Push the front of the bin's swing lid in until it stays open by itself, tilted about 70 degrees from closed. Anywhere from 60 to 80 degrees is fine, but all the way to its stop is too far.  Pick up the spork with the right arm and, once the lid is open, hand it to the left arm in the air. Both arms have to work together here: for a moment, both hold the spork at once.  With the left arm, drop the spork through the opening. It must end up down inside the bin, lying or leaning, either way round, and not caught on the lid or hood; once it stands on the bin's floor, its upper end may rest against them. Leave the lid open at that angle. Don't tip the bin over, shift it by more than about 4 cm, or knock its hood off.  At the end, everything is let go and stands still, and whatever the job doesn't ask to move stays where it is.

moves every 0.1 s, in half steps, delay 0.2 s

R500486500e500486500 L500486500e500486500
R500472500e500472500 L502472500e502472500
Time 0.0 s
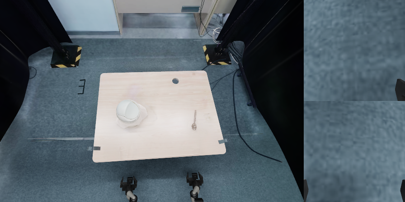C567 R609842218512568572597477506089e603786102 L465842211484568571598521503089e482786095

R500460500e500462500 L502458500e500464500
R500460500e498458500 L502456502e502458500
R502460498e498454502 L502458500e502454500
R502458500e500454500 L502456500e502456500
R500460500e500456502 L502456500e502458498
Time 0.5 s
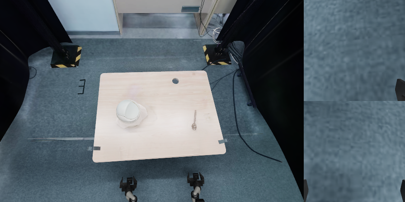C567 R609836219512568573597477506089e603781102 L465836211484568571598521503089e482781095

R502460500e500456500 L502456500e502458498
R502460498e498456500 L502458498e502458498
R502458498e498456500 L502458498e502458498
R500458500e500456500 L502456500e502458498
R498460500e500458502 L502456500e500458498
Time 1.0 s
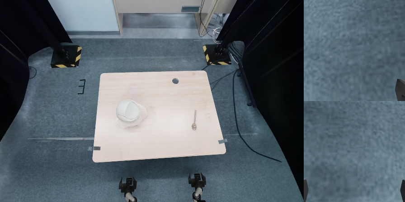C567 R609827218512568572597477506089e603772102 L465827211484568571598521503089e482772095

R500458500e500458502 L500458498e500458498
R500456500e498456502 L502458498e502458498
R500458500e498456502 L502458500e502458498
R502460500e500456500 L502458500e502458498
R500458500e500456500 L502458498e502458498
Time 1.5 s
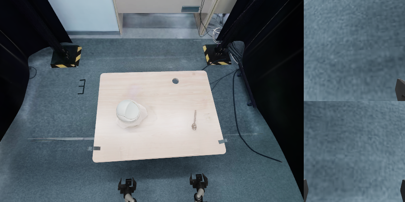C567 R609818218512568572597477506089e603763102 L465818211484568571598521503089e482763095

R500458500e500456500 L502456498e502458498
R502458500e498456500 L502456500e502458498
R500458500e498458500 L500458498e502458500
R500458500e500458500 L500458498e500458498
R500458500e500456500 L500458498e500458498
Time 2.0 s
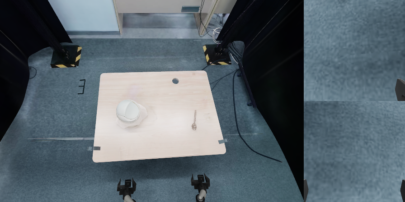C567 R609810218512568572597477506089e603754102 L465810211484568571598521503089e482754095

R500458500e500456500 L502458498e502458498
R500458500e498456502 L502458498e502458498
R500458500e498456500 L502460498e502458498
R500458500e500456500 L502458498e502458498
R500458500e500456500 L502458498e502458498
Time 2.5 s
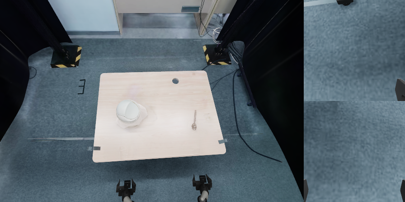C567 R609801218512568572597477506089e603745102 L465801211484568571598521503089e482746095

R502458500e500456500 L502458498e502458498
R500458500e498458500 L502458500e502458500
R500458500e500458500 L502458500e502458500
R500458500e500456500 L502458498e502458498
R500458500e500456500 L502456498e502458498
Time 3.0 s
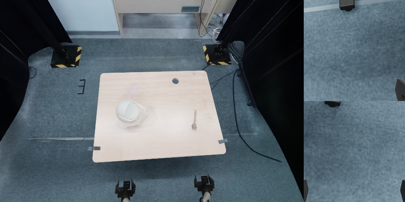C567 R609792218512568572597477506089e603737102 L465792211484568571598521503089e482737095

R500458500e500456500 L502456500e502458498
R502458500e500458500 L500458498e500458500
R500458500e498458500 L500458498e500458498
R500458500e498456500 L502458498e502458498
R500458500e500456500 L502458498e502458498
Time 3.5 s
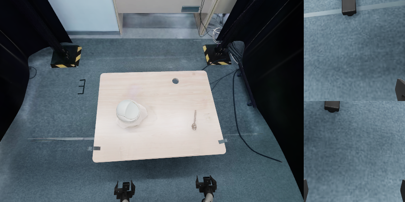C567 R609783218512568572597477506089e603728102 L465784211484568571598521503089e482728095

R500458500e500456500 L502458498e502458498
R500460498e498456500 L502460498e502458498
R500458498e500456500 L502460498e502458498
R498458500e500456500 L502458498e502458498
R500458500e498456500 L502458498e502458498
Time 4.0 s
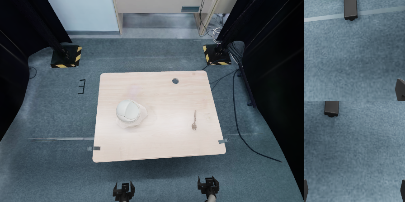C567 R609775218512568572597477506089e603719102 L465775211484568571598521503089e482719095

R500458500e498458500 L502456500e502458498
R500458500e500458500 L502456500e502458500
R500458500e500456500 L502458498e502458498
R500458500e500456500 L502460498e502458498
R500458500e500456500 L502458498e502458498
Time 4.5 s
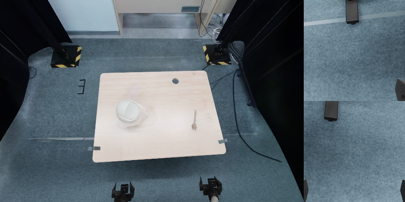C567 R609766218512568572597477506089e603710102 L465766211484568571598521503089e482711095

R500458500e500458500 L502458498e500458498
R500460498e498456500 L502458498e500458498
R500458498e500456500 L502458498e502458498
R500458500e500456500 L502456500e502458498
R500458500e500456502 L502458498e502458498
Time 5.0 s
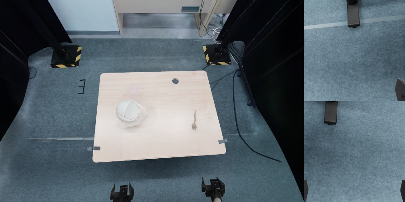C567 R609757218512568572597477506089e603702102 L465757211484568571598521503089e482702095

R500458500e498456500 L502458498e502458498
R500458500e498458500 L502458498e502458498
R500458500e500458500 L502458498e502458498
R498458500e500456500 L502458498e502458498
R500458500e500456500 L500458498e502458500
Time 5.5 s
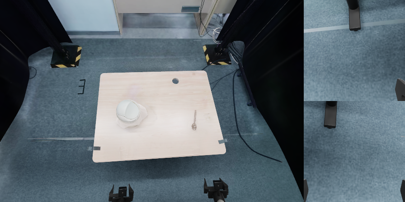C567 R609748218512568572597477506089e603693102 L465748211484568571598521503089e482693095

R500470500e500468500 L502470498e502470500
R502484498e500484500 L500484498e502484498
R500494500e498494500 L502496498e502494500
Re498496500 Le502496500
Re498496500 Le502496500
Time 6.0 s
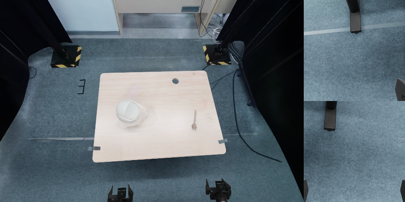C567 R609742218512568573597477506089e603687102 L465742211484568571598521503089e482687095

Re500496500 Le502498500
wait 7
R496484498496486498460 L502472500498506508460
R492472496490470493460 L506448498495514516460
R492450500490464491461 L504416500497516520460
R492440500490464491481 L498398498495516522460
R486438497490464491500 L506390502495516522462
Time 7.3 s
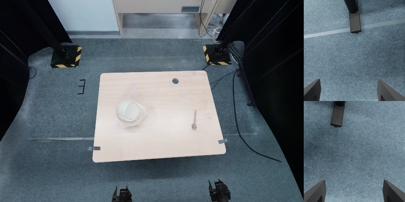C567 R608740217505571570595475519047e609684102 L467736210483569571596527497046e479686094

R486440495490464491500 L508390504497516522479
R486442493490464491500 L510394503497516520500
R486442493490464491500 L508394502495516520500
R484442495490464491500 L510392507495516522500
R484442493488464491500 L511388511497518522500
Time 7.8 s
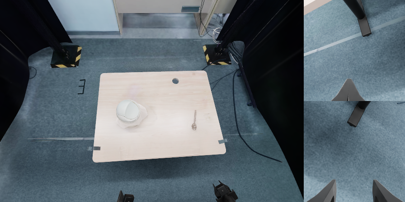C567 R604725216489577562582472550035e624674104 L470710209481569570589543482000e468678096

R484440493488464491500 L513390513497516520500
R482438495490464493500 L513390513495514520500
R480440495490462493500 L521390515497516520500
R478442493490462491500 L523386519497516522500
R482446495492468492500 L523404519497514518500
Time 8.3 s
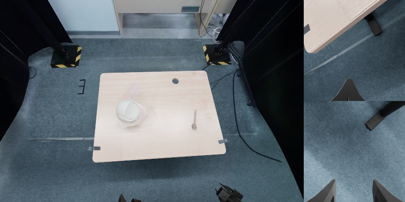C567 R599712214476585548560474576035e635658109 L475685211479569569576556467000e457662106

R482452497494472492500 L521414523499512514500
R482462495494476494500 L513432519495508514500
R482464493494476496500 L523440523495510514500
R484462493492474494500 L530434532497510514500
R486466495492476494500 L530436534499510512500
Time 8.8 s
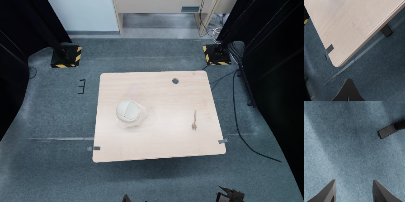C567 R594701212469589534536478590035e638646113 L482665215478568570562565457000e455641116

R480460495492472494500 L540444536499512514500
R472456490490466491500 L540456540497514516500e532412532
R465452490490464491500 L528470528497510510500e521438519
R462450492492464492500 L507468514504502504500
R457456490490464491500 L498484504
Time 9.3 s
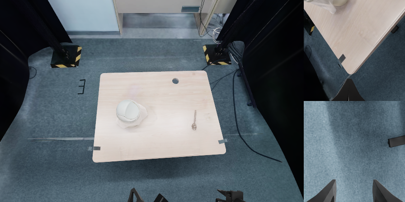C567 R588692209468593518511484598035e638638117 L490657223476569568549569447000e459624124

R459464490490466493500
R470474494494478496500
R476482495496484496500
R476488491494482496500
R472488490494480496500e485472517
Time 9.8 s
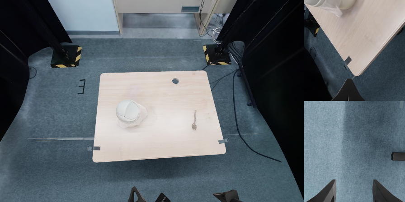C567 R580683207470595504485491598035e634632123 L491654224475567570548571448000e460621125

R476488495496484496500e485466517 Le500482498
R486484499498490500500 Le500480498
R486486501498488500500 L500490504
R486492495494486498500 L498492506
R482492495494484496500e483474515
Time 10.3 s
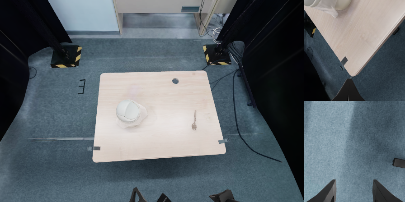C567 R575681206473596497472495596035e631628126 L492655223476569569548570447000e461620125

R484492495496482496500e483468515
R484488499498486498500 L502496500
R490490501498492500500
R496496498 Le498486498
Le498486498
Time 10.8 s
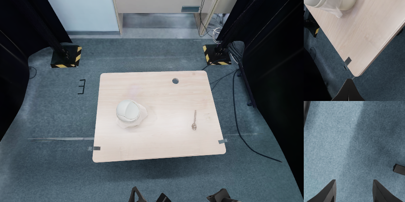C567 R572680205476597491461499592035e628625129 L491653224476567570548571448000e461619125

L500494500
L496494502
hold
B503496501
B507493504
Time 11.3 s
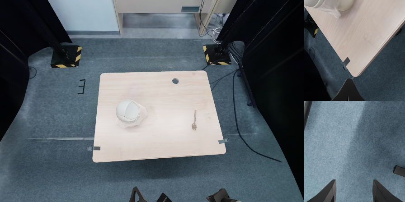C567 R572680205477597490460500592035e628625129 L492654224476568569548570448000e461618125

B510489505
B513487506
B514486507
B514486507
B514486507
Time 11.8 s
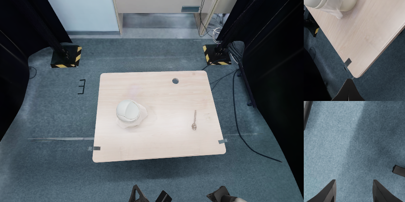C567 R573680207477597489459500591035e629625132 L492653226475568569549571449000e462618126

B514486507
B514486507
B514486508
B514486508
B514486507
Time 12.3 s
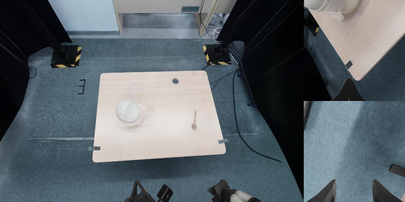C567 R574680213477597489457500591035e632625139 L493653230474568569550571450000e465618130

B514486507
B514487507
B514487507
B513487507
B513486507
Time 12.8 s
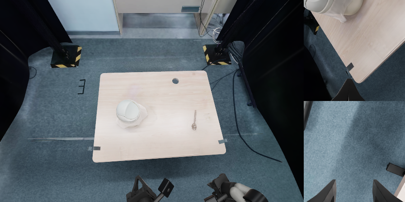C567 R576680218477597488456500590035e635625145 L494654234473568568551571450000e468618133

B513486508
B514486507
B514486507
B514486507
B514486507
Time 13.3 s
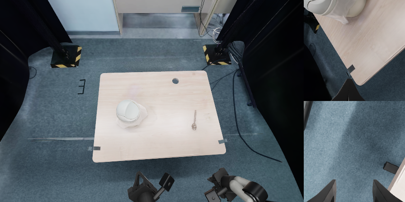C567 R576680223478597488454500589035e637625152 L495654237471568568552571452000e471618136

B514486508
B514486508
B514486507
B514486507
B514486507
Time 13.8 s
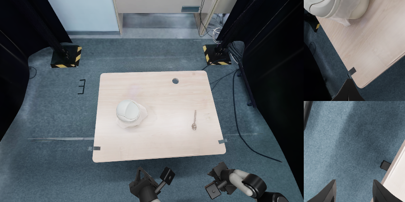C567 R577680229478597488452500588035e639625159 L495654241470568567553571453000e474618139

B514486507
B514486507
B513486508
B513486508
B513486507
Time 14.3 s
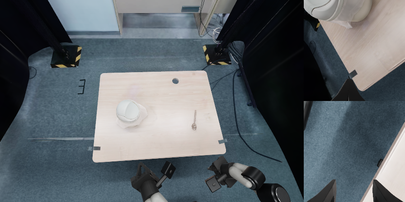C567 R578680234478597487450500587035e642625165 L496654245469568567554571454000e476618143

B514486507
B514486507
B514486507
B514486507
B514486507
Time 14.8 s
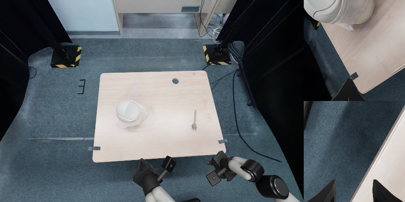C567 R579680240478597487449500586035e644625172 L497654249467568566554571455000e479618146

B514486507
B514486508
B513486508
B513486508
B513486507
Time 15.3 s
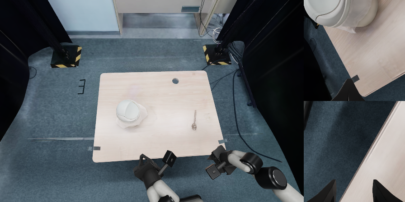C567 R580680245479597486447500585035e646625179 L497654253466568565555571456000e481618150

B514486507
B514486507
B514486507
B514486507
B514486507
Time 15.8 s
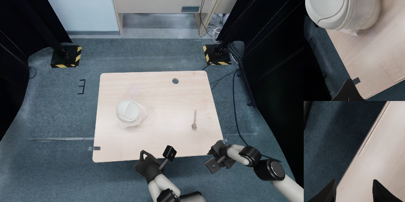C567 R580680251479597486445500584035e648625186 L498654256465568565556571457000e484618154

B514486507
B514486507
B513486508
B513486507
B513486507
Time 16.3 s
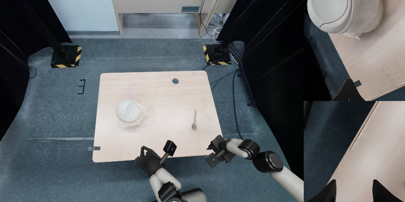C567 R581680256479597485444500583035e649625192 L498654261464568564557571458000e486618157

B514486507
B514486508
B514486508
B514486507
B514486507
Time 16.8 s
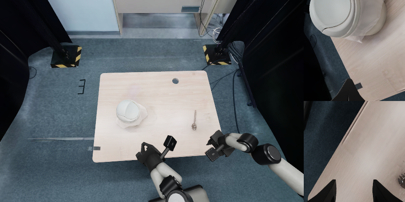C567 R581680262479597485442500582035e651625199 L498654264462568563558571459000e489618161

B514486507
B513486507
B513486507
B513486508
B514486507
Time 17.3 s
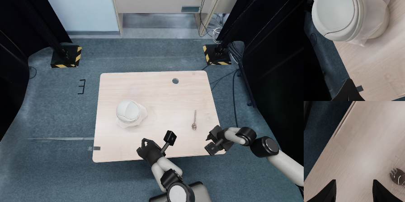C567 R581680267480597485441500580035e653625206 L498654268461568563559571460000e491618165

B514486507
B514486507
B514486507
B513486508
B513486507
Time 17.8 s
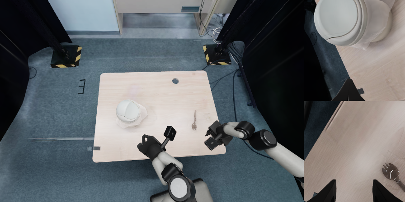C567 R582680273480597484439500579035e654625213 L499654272460568562559571461000e493618168

B513486507
B514486507
B514486507
B514486507
B514486508
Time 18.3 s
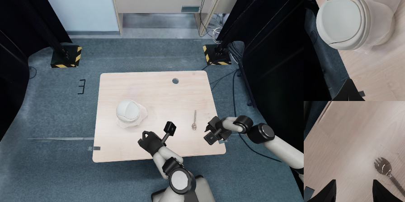C567 R582680278480597484438500578035e655625220 L499654276459568561560571462000e495618172

B513486508
B513486507
B513486507
B514486507
B514486507
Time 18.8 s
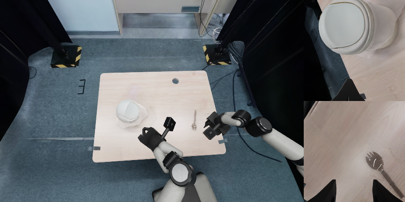C567 R581680284481597483436500577035e656625227 L499654280457568560561571464000e497618176

B514486507
B514486507
B513486507
B513486508
B513486508
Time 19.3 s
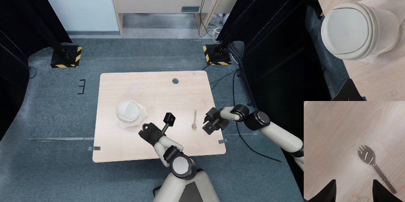C567 R581680290481597483435500576035e657625234 L499654284456568559562571465000e499618180

B513486507
B514486507
B514486507
B514486507
B514485507
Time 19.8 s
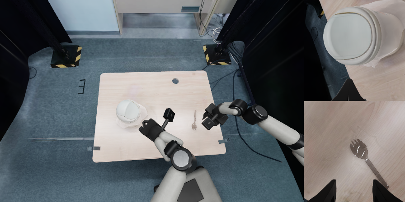C567 R581680295481597483433500574035e658625241 L498654288455568558562571466000e501618184

B513485508
B513486508
B513486507
B513486507
B514486507
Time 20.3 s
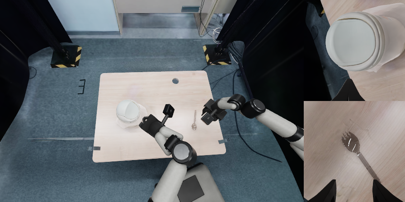C567 R581680301482597482432500573035e659625248 L498654292454568558563571467000e503618188

B514486507
B510489505
B506493503
hold
hold
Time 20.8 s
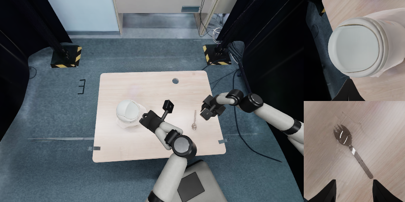C567 R580680306482597482430500572035e659625254 L498654295453568557563571468000e504618192

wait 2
R500512500505490498495 L492524514500494500500
R501526503509480495495 L483548529500488500500
R501524503506486496500 L492542523501492498500
R502532501504488495500e488488501 L498538525501496498500
R502536505509484495500e486486502 L486536537504492502500
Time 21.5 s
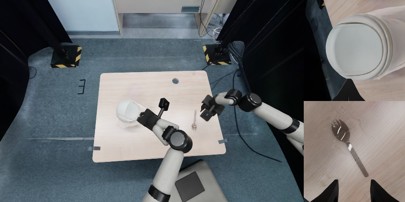C567 R580682307484597484425499566030e658625255 L495660298450568553565570471000e507621196

R498534510510484498500 L480548541504490502500
R495532511510482498500 L487560540501492498500e534522541
R496540509510480498500 L482556540500490500500e541514545
R498540505508484497500 L484538537500492500500
R498546504508482497500e481502503 L492530529
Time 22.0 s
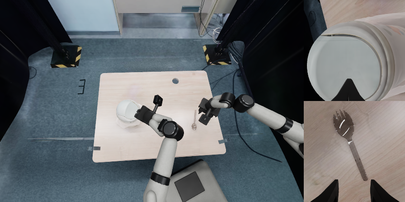C567 R581691307491599488415499553030e655626256 L489673306445568549567570478000e512628204

R498554505511476496500e477504503 L483528519
R498532505508486497500 L488520508
R494526504507488499500 L491522500
R495530507509484500500 L496518505
R497536503507482499500 L493516506
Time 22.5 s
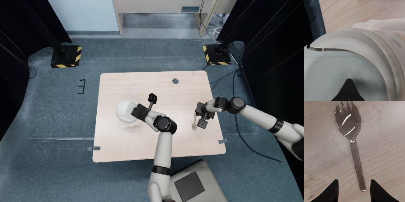C567 R582702308496600493408500539030e652628257 L484679311443567548567571480000e518630209

R501528498503490497500 L497512503
R498520499505488498500 L497514503
R496518500508484497500 L494512504
R498520499508484497500 L495514502
R499516497503490499500 L497510501
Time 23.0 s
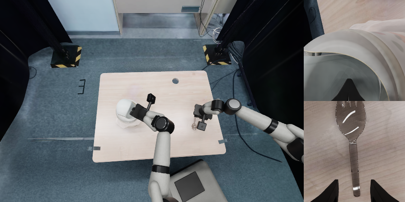C567 R581708309499600498404500527030e650631257 L482682312444567549567571480000e519631210

R498508499 L498510504
L496510505
L495510502
L495510502
L496508505
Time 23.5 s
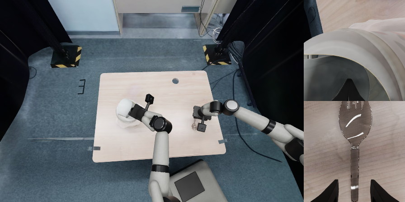C567 R581710309501600500402501522030e649632257 L480685312444567549567571480000e519632210

L498506504
L504504502
L504502502
L504502502
L504500502
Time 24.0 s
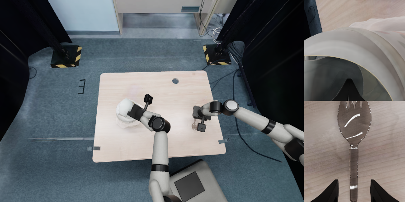C567 R581710309500600500402500521030e648632257 L479686312443567549567571480000e520632211

L504500502
hold
hold
R502516501 L498502505
R502532501 L491504509
R501538498500502500495 L490504507
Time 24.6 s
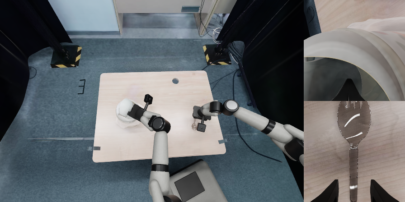C567 R581711309500600501402500521030e648632257 L479686313444567549568571480000e520632211

R499530497500502500495 L492500503
R496516498500500500495 L495498502
R497512501 L497496501
R499506502 L512484497
L527472492
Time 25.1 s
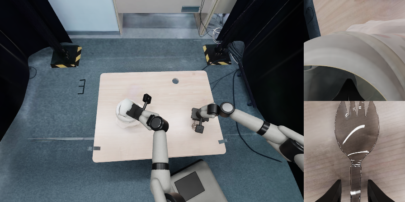C567 R581719309501600500402501521024e647636257 L477688314444567549568571480000e522632212

R500500500499502502476 L540456489
R500500500499502502476 L536442483
R502502501500502500490 L525446483
R500500500500500500492 L522446475500506504500
R501500498500500500492 L524448460500514504500
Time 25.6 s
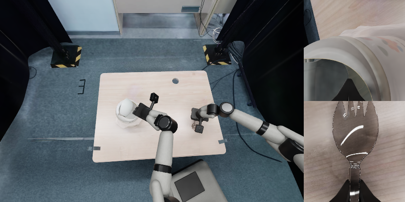C567 R581719309501600500402500521008e646636257 L488680312446569549569569479000e518630209

R500500500500500500492 L516448454501516503500
R500500500 L501458463500510504500
L497466468498508504500
L502472470499508502500
L505472474499508502500
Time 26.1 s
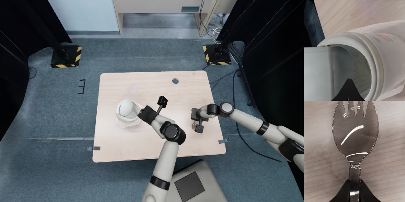C567 R581719309500600500402500521008e646636257 L495669306452567556564571471000e510625200

L502478477499506502500
L502484481498506499500
L501488483
L499488487499504502500
L503488488
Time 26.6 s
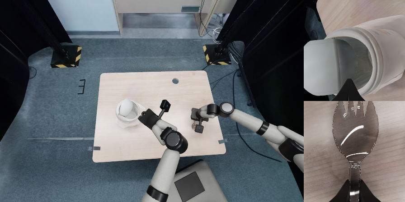C567 R581719309500600500402500521008e646636257 L496664301455567559562571467000e506621194

L502488486498504499500
L504486486e494474484
L498490490
L495492496
L492494499
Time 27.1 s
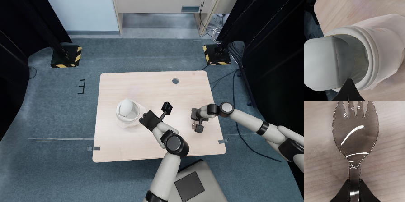C567 R581719309500600500402500521008e646636257 L499662298458568560562570464000e504618191

L493494497
L495494498
L495494498
L496496498
hold
hold
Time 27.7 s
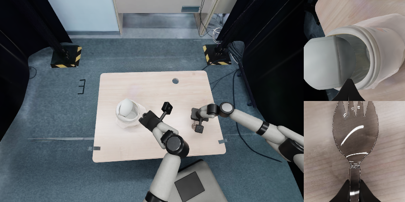C567 R581719309500600500402500521008e646636257 L498661298458568560561570464000e504617190

R502488501 L514496493503518503532
R503476499 L529494489504534506532
R499458497492510503492 L536492479503538508524
R499442502486518507492 L540486478504536506505
R498430504483520508492 L546488479504538506500
R498422504483522508492 L546490479504538506500
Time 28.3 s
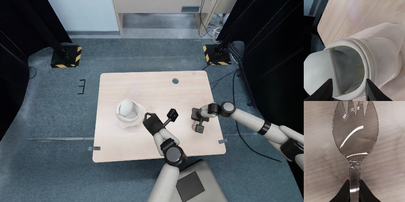C567 R580716307498600496403499526008e647635257 L505661296470564571549574454031e502612183

R492422499483520508492 L545492476504538506500
R491426496483520508492 L547492477503538508500
R486428492483520508492 L548494480501538507500
R484426491483520508492 L550494481501538507500
R481426489483518508492e504458500 L550496481503538508500
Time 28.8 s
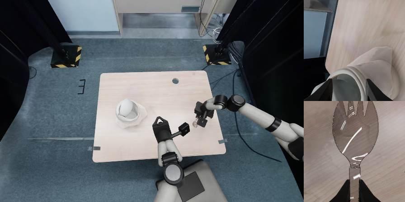C567 R578700306486597481411496545008e650629257 L518659291493559580527579444031e500607172

R479428488483518508492e504454500 L552498481503538508500
R478430486486520507492 L552500481501538507500
R479436482483520508492 L554500482501538507500
R480450480482518507492 L552502486501538507500
R483456484482518507492 L551506488503540508500
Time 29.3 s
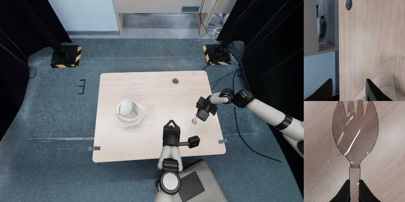C567 R571683303473591470421497562008e652622257 L532657287518556581502582443031e500605167

R493472490489510504492 L550510491503538508500
R499480497 L548512495501534507500
R500486500e496476498 L538508499500524504500e496520514
R498486499e496474498 L529508504500520504500e495522515
R498488504 L528516501500520504500
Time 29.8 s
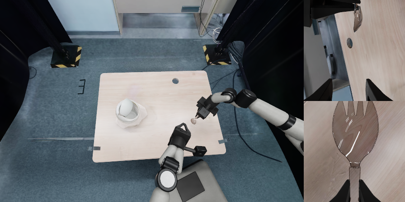C567 R569679300466587464428501570008e653621257 L545658284540555573480583449031e499606168

R498490499 L530518502498520504500
R499494497 L523510503501516503500
R499496497 L515506505501510503500
R498494499 L513508506501512503500
R500496500 L512508508500518504500
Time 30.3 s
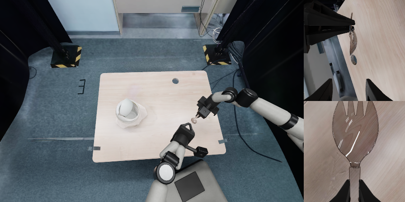C567 R569677301466587464428501570008e653618257 L551660284549555567471584453031e499610172

Re496484498 L512508508500518504500
Re496482498 L515510506500518504500
R498496504 L513510506500514504500
R497494503 L507508505501506503500
L504504502
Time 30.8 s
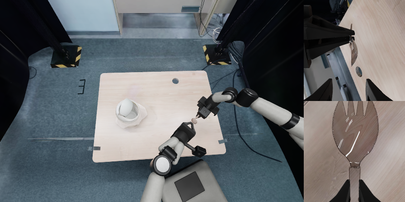C567 R569677300466587464428501570008e652617257 L553661286557555561463584459031e499613176

hold
hold
hold
hold
hold
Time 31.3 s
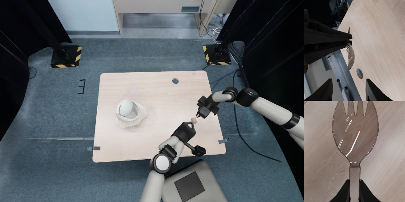C567 R569677301466587464428500570008e652616257 L554662286558555560462584460031e500614177

hold
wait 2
L516514509
L527524518
L532524521
L523518517
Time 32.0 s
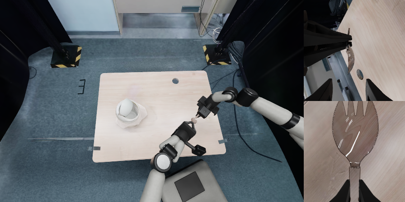C567 R569677301466587464428500570008e652616257 L555664288558555560461584461031e500615179

L516516514
L512514512
L511514509
L509512509
L508510508
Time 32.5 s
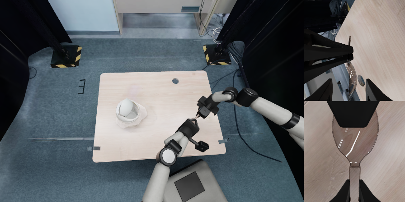C567 R569677301466587464428500570008e652616257 L561667292558555560462584461031e501620184

L508510508498500499496
L507510510
L506508507
L504502502499500502472
L500500500499500502472
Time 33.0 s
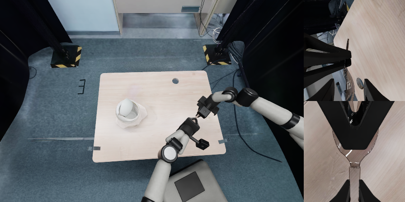C567 R569677301466587464428500570008e652616257 L562670294559555560462584460028e502622186

L500498500500500500488
L500498500500498500495
L499496502500498500495
L497498501500500500495
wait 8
R501498498500500500518
R501498498500500500518
R500498500500500500515
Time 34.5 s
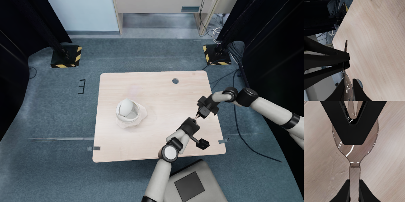C567 R569677301466587464428500570009e652616257 L563671294558556559461583460006e503622187

L504496500
L503496499
L503498499
hold
R506482507500500500515
R512468512500500500515
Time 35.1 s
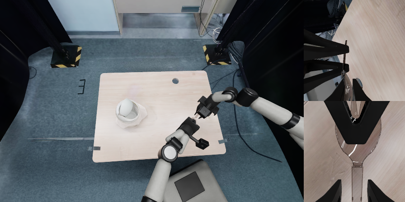C567 R569677301466587464428500570025e652616257 L562671294558556559461583460006e503622187

R524450524500500500508 L494490499497486497495
R538440539 L487480501492472494495
R531454533 L488486497491480496495
R534468532 L476482500492478499495
R542472538e489482500 L469474501489470495495
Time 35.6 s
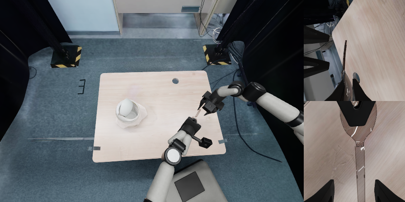C567 R573669305466587465428500570038e652613256 L562668294554555564468583454006e502620185

R536476538e487482501 L477476497493478497495
R531482533 L471474500492476499495
R530492531 L464472502487468494495
R523500523 L461466500487466494495
R510506507 L458466501487466494495
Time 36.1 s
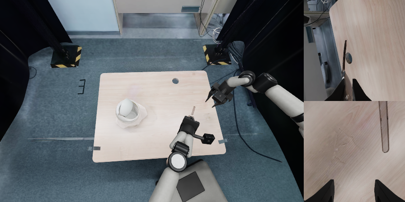C567 R582663314465587465428500570038e651610256 L556662295540559570484580442006e501616182

R499502497e487488499 L455466502487464494495
R499500497e487482499 L455468502489464495495
R500494500 L456472500488466493495
R497492503 L454474499488466493495
L452474500487464494495
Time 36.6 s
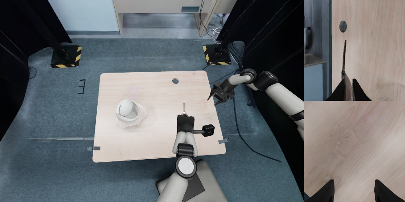C567 R585665316466587464428502570038e648610257 L545655296521565573509574433006e501610180

L455476502487466494495
L459476504488466493495
Re488482497 L459482504488466492495e506500520
Re486482496 L455484502488466492495e506502522
R498494499 L457488503488466492495
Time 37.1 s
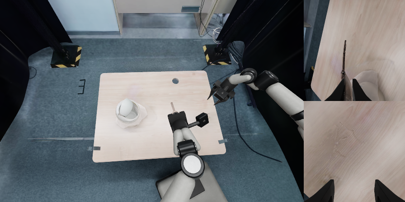C567 R585664316466587464428501570038e648610257 L533649296501571570536565433006e502607182

R496496498 L456496500486464492495
L457490503487466490495
L459484504489466491495
L457490503488466492495
Re488486497 L459494504488466492495
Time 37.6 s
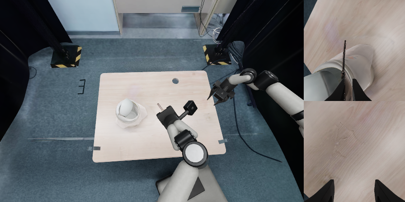C567 R584664316466587464428500570038e647608256 L520646297485579560560555443006e505606189

Re488486497 L462494503489468491495
L481494503492482492495
R498494499 L484496502493484495495
R500496500 L478498501493480495495
L478496501493482495495e521478518
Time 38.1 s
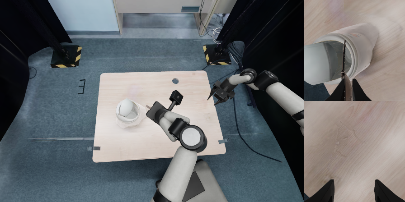C567 R585664316466587464428501570038e645607256 L509645297475584548576547456006e509605196

L484496502495486496495e520474513
L486492502496486498495
L489494504496486498495
Re488490497 L490498502495486498495
Re488488497 L488498501495486498495
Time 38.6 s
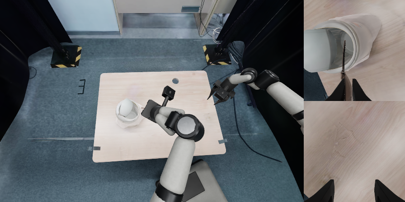C567 R584663316465587464428500570038e645606256 L504645297472588539584542466006e514602200

R497496501 L488494501496486498495
R497494501 L497496501499494497495
Le508484501
Le507484499
L493492501
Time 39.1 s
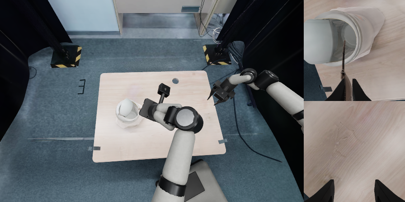C567 R585664316466587464428501570038e644605256 L502645297471590534588539473006e517601204

L493492501
L493494501
hold
hold
hold
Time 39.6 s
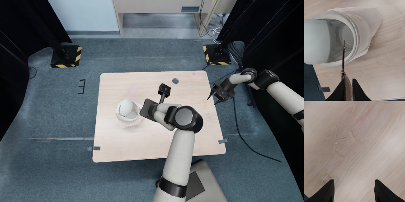C567 R584663316466587464428500570038e644605256 L502645297471590534588539473006e518599203

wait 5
L486522496499498502495
L472544494500496500495
L470566493
L472568494
L479564508e503518508
L477566518e512514516
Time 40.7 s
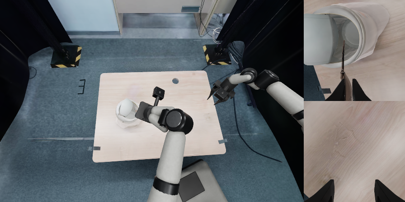C567 R584664316466587464428500570038e644605256 L497653297470589533588539474006e516604203

L478558514
L488554523
L484558526
L485558520
L492552514
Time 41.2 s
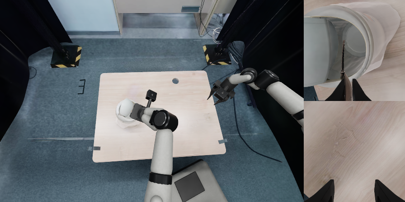C567 R584664316466587464428500570038e644605256 L490667302469589534588541475006e517609207

L495540515
L498532514
L500528511
L504524506
L505520504
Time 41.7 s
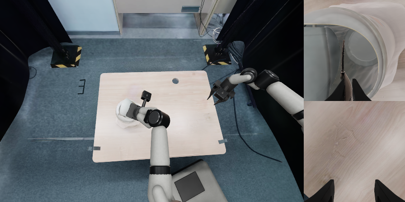C567 R584664316466587464428500570038e644605256 L485677305468589534588541476006e521614211

L504518506
L504520506
L507520505
L507520503
L505514502
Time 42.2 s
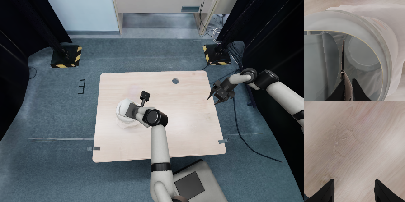C567 R584664316466587464428500570038e644605256 L483681307468589534588541475006e524615214

L506510501
L509506500
L509506500
L507506499
L505504498
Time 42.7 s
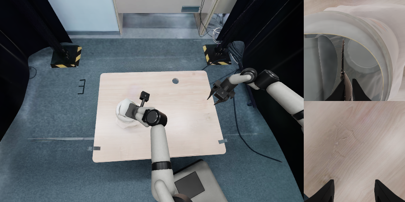C567 R584664316466587464428500570038e644605256 L483682307468589534588541475006e525616215

hold
L502500501498500499514
L502500501498500499513
L502498501500500500510
L498496499
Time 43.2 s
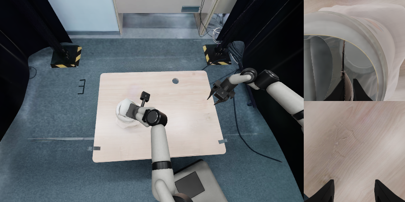C567 R584664316466587464428500570038e644605256 L484683307470590533589539475012e525617215

L496496500
L496498498
L506478492
L511458485
L515424480
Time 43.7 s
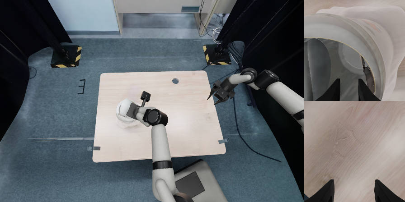C567 R584664316466587464428500570038e644605256 L485683307471590533589538474017e525616214

L513404475
L519396478502498505509
L519394482500498504509
L519404491501500503511
L518410499502500501508
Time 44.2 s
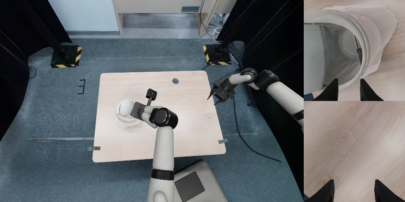C567 R584664316466587464428500570038e644605256 L492665302471590533589539474023e520607208

L510450498
L503482499
L500506496
L500508496
L500504496
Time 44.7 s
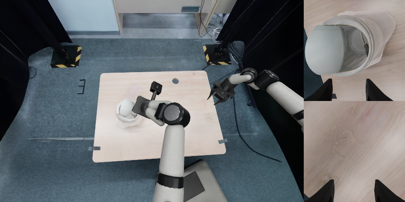C567 R584664316466587464428500570038e644605256 L495650302469589535588540475032e521599206

hold
hold
hold
hold
hold
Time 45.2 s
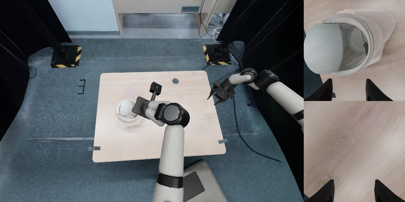C567 R584664316466587464428500570038e644605256 L494651302469589534588540475032e521599207

hold
hold
hold
hold
hold
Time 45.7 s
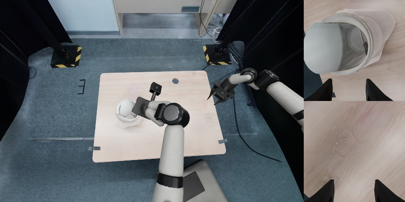C567 R584664316466587464428500570038e644605256 L494651302469589534588540475032e521599207

hold
hold
hold
hold
hold
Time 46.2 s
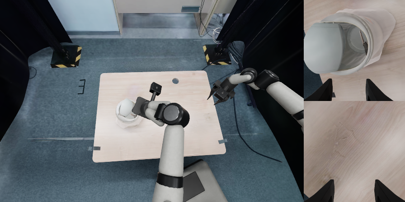C567 R584664316466587464428500570038e644605256 L494651302469589534588540475032e521599207

done
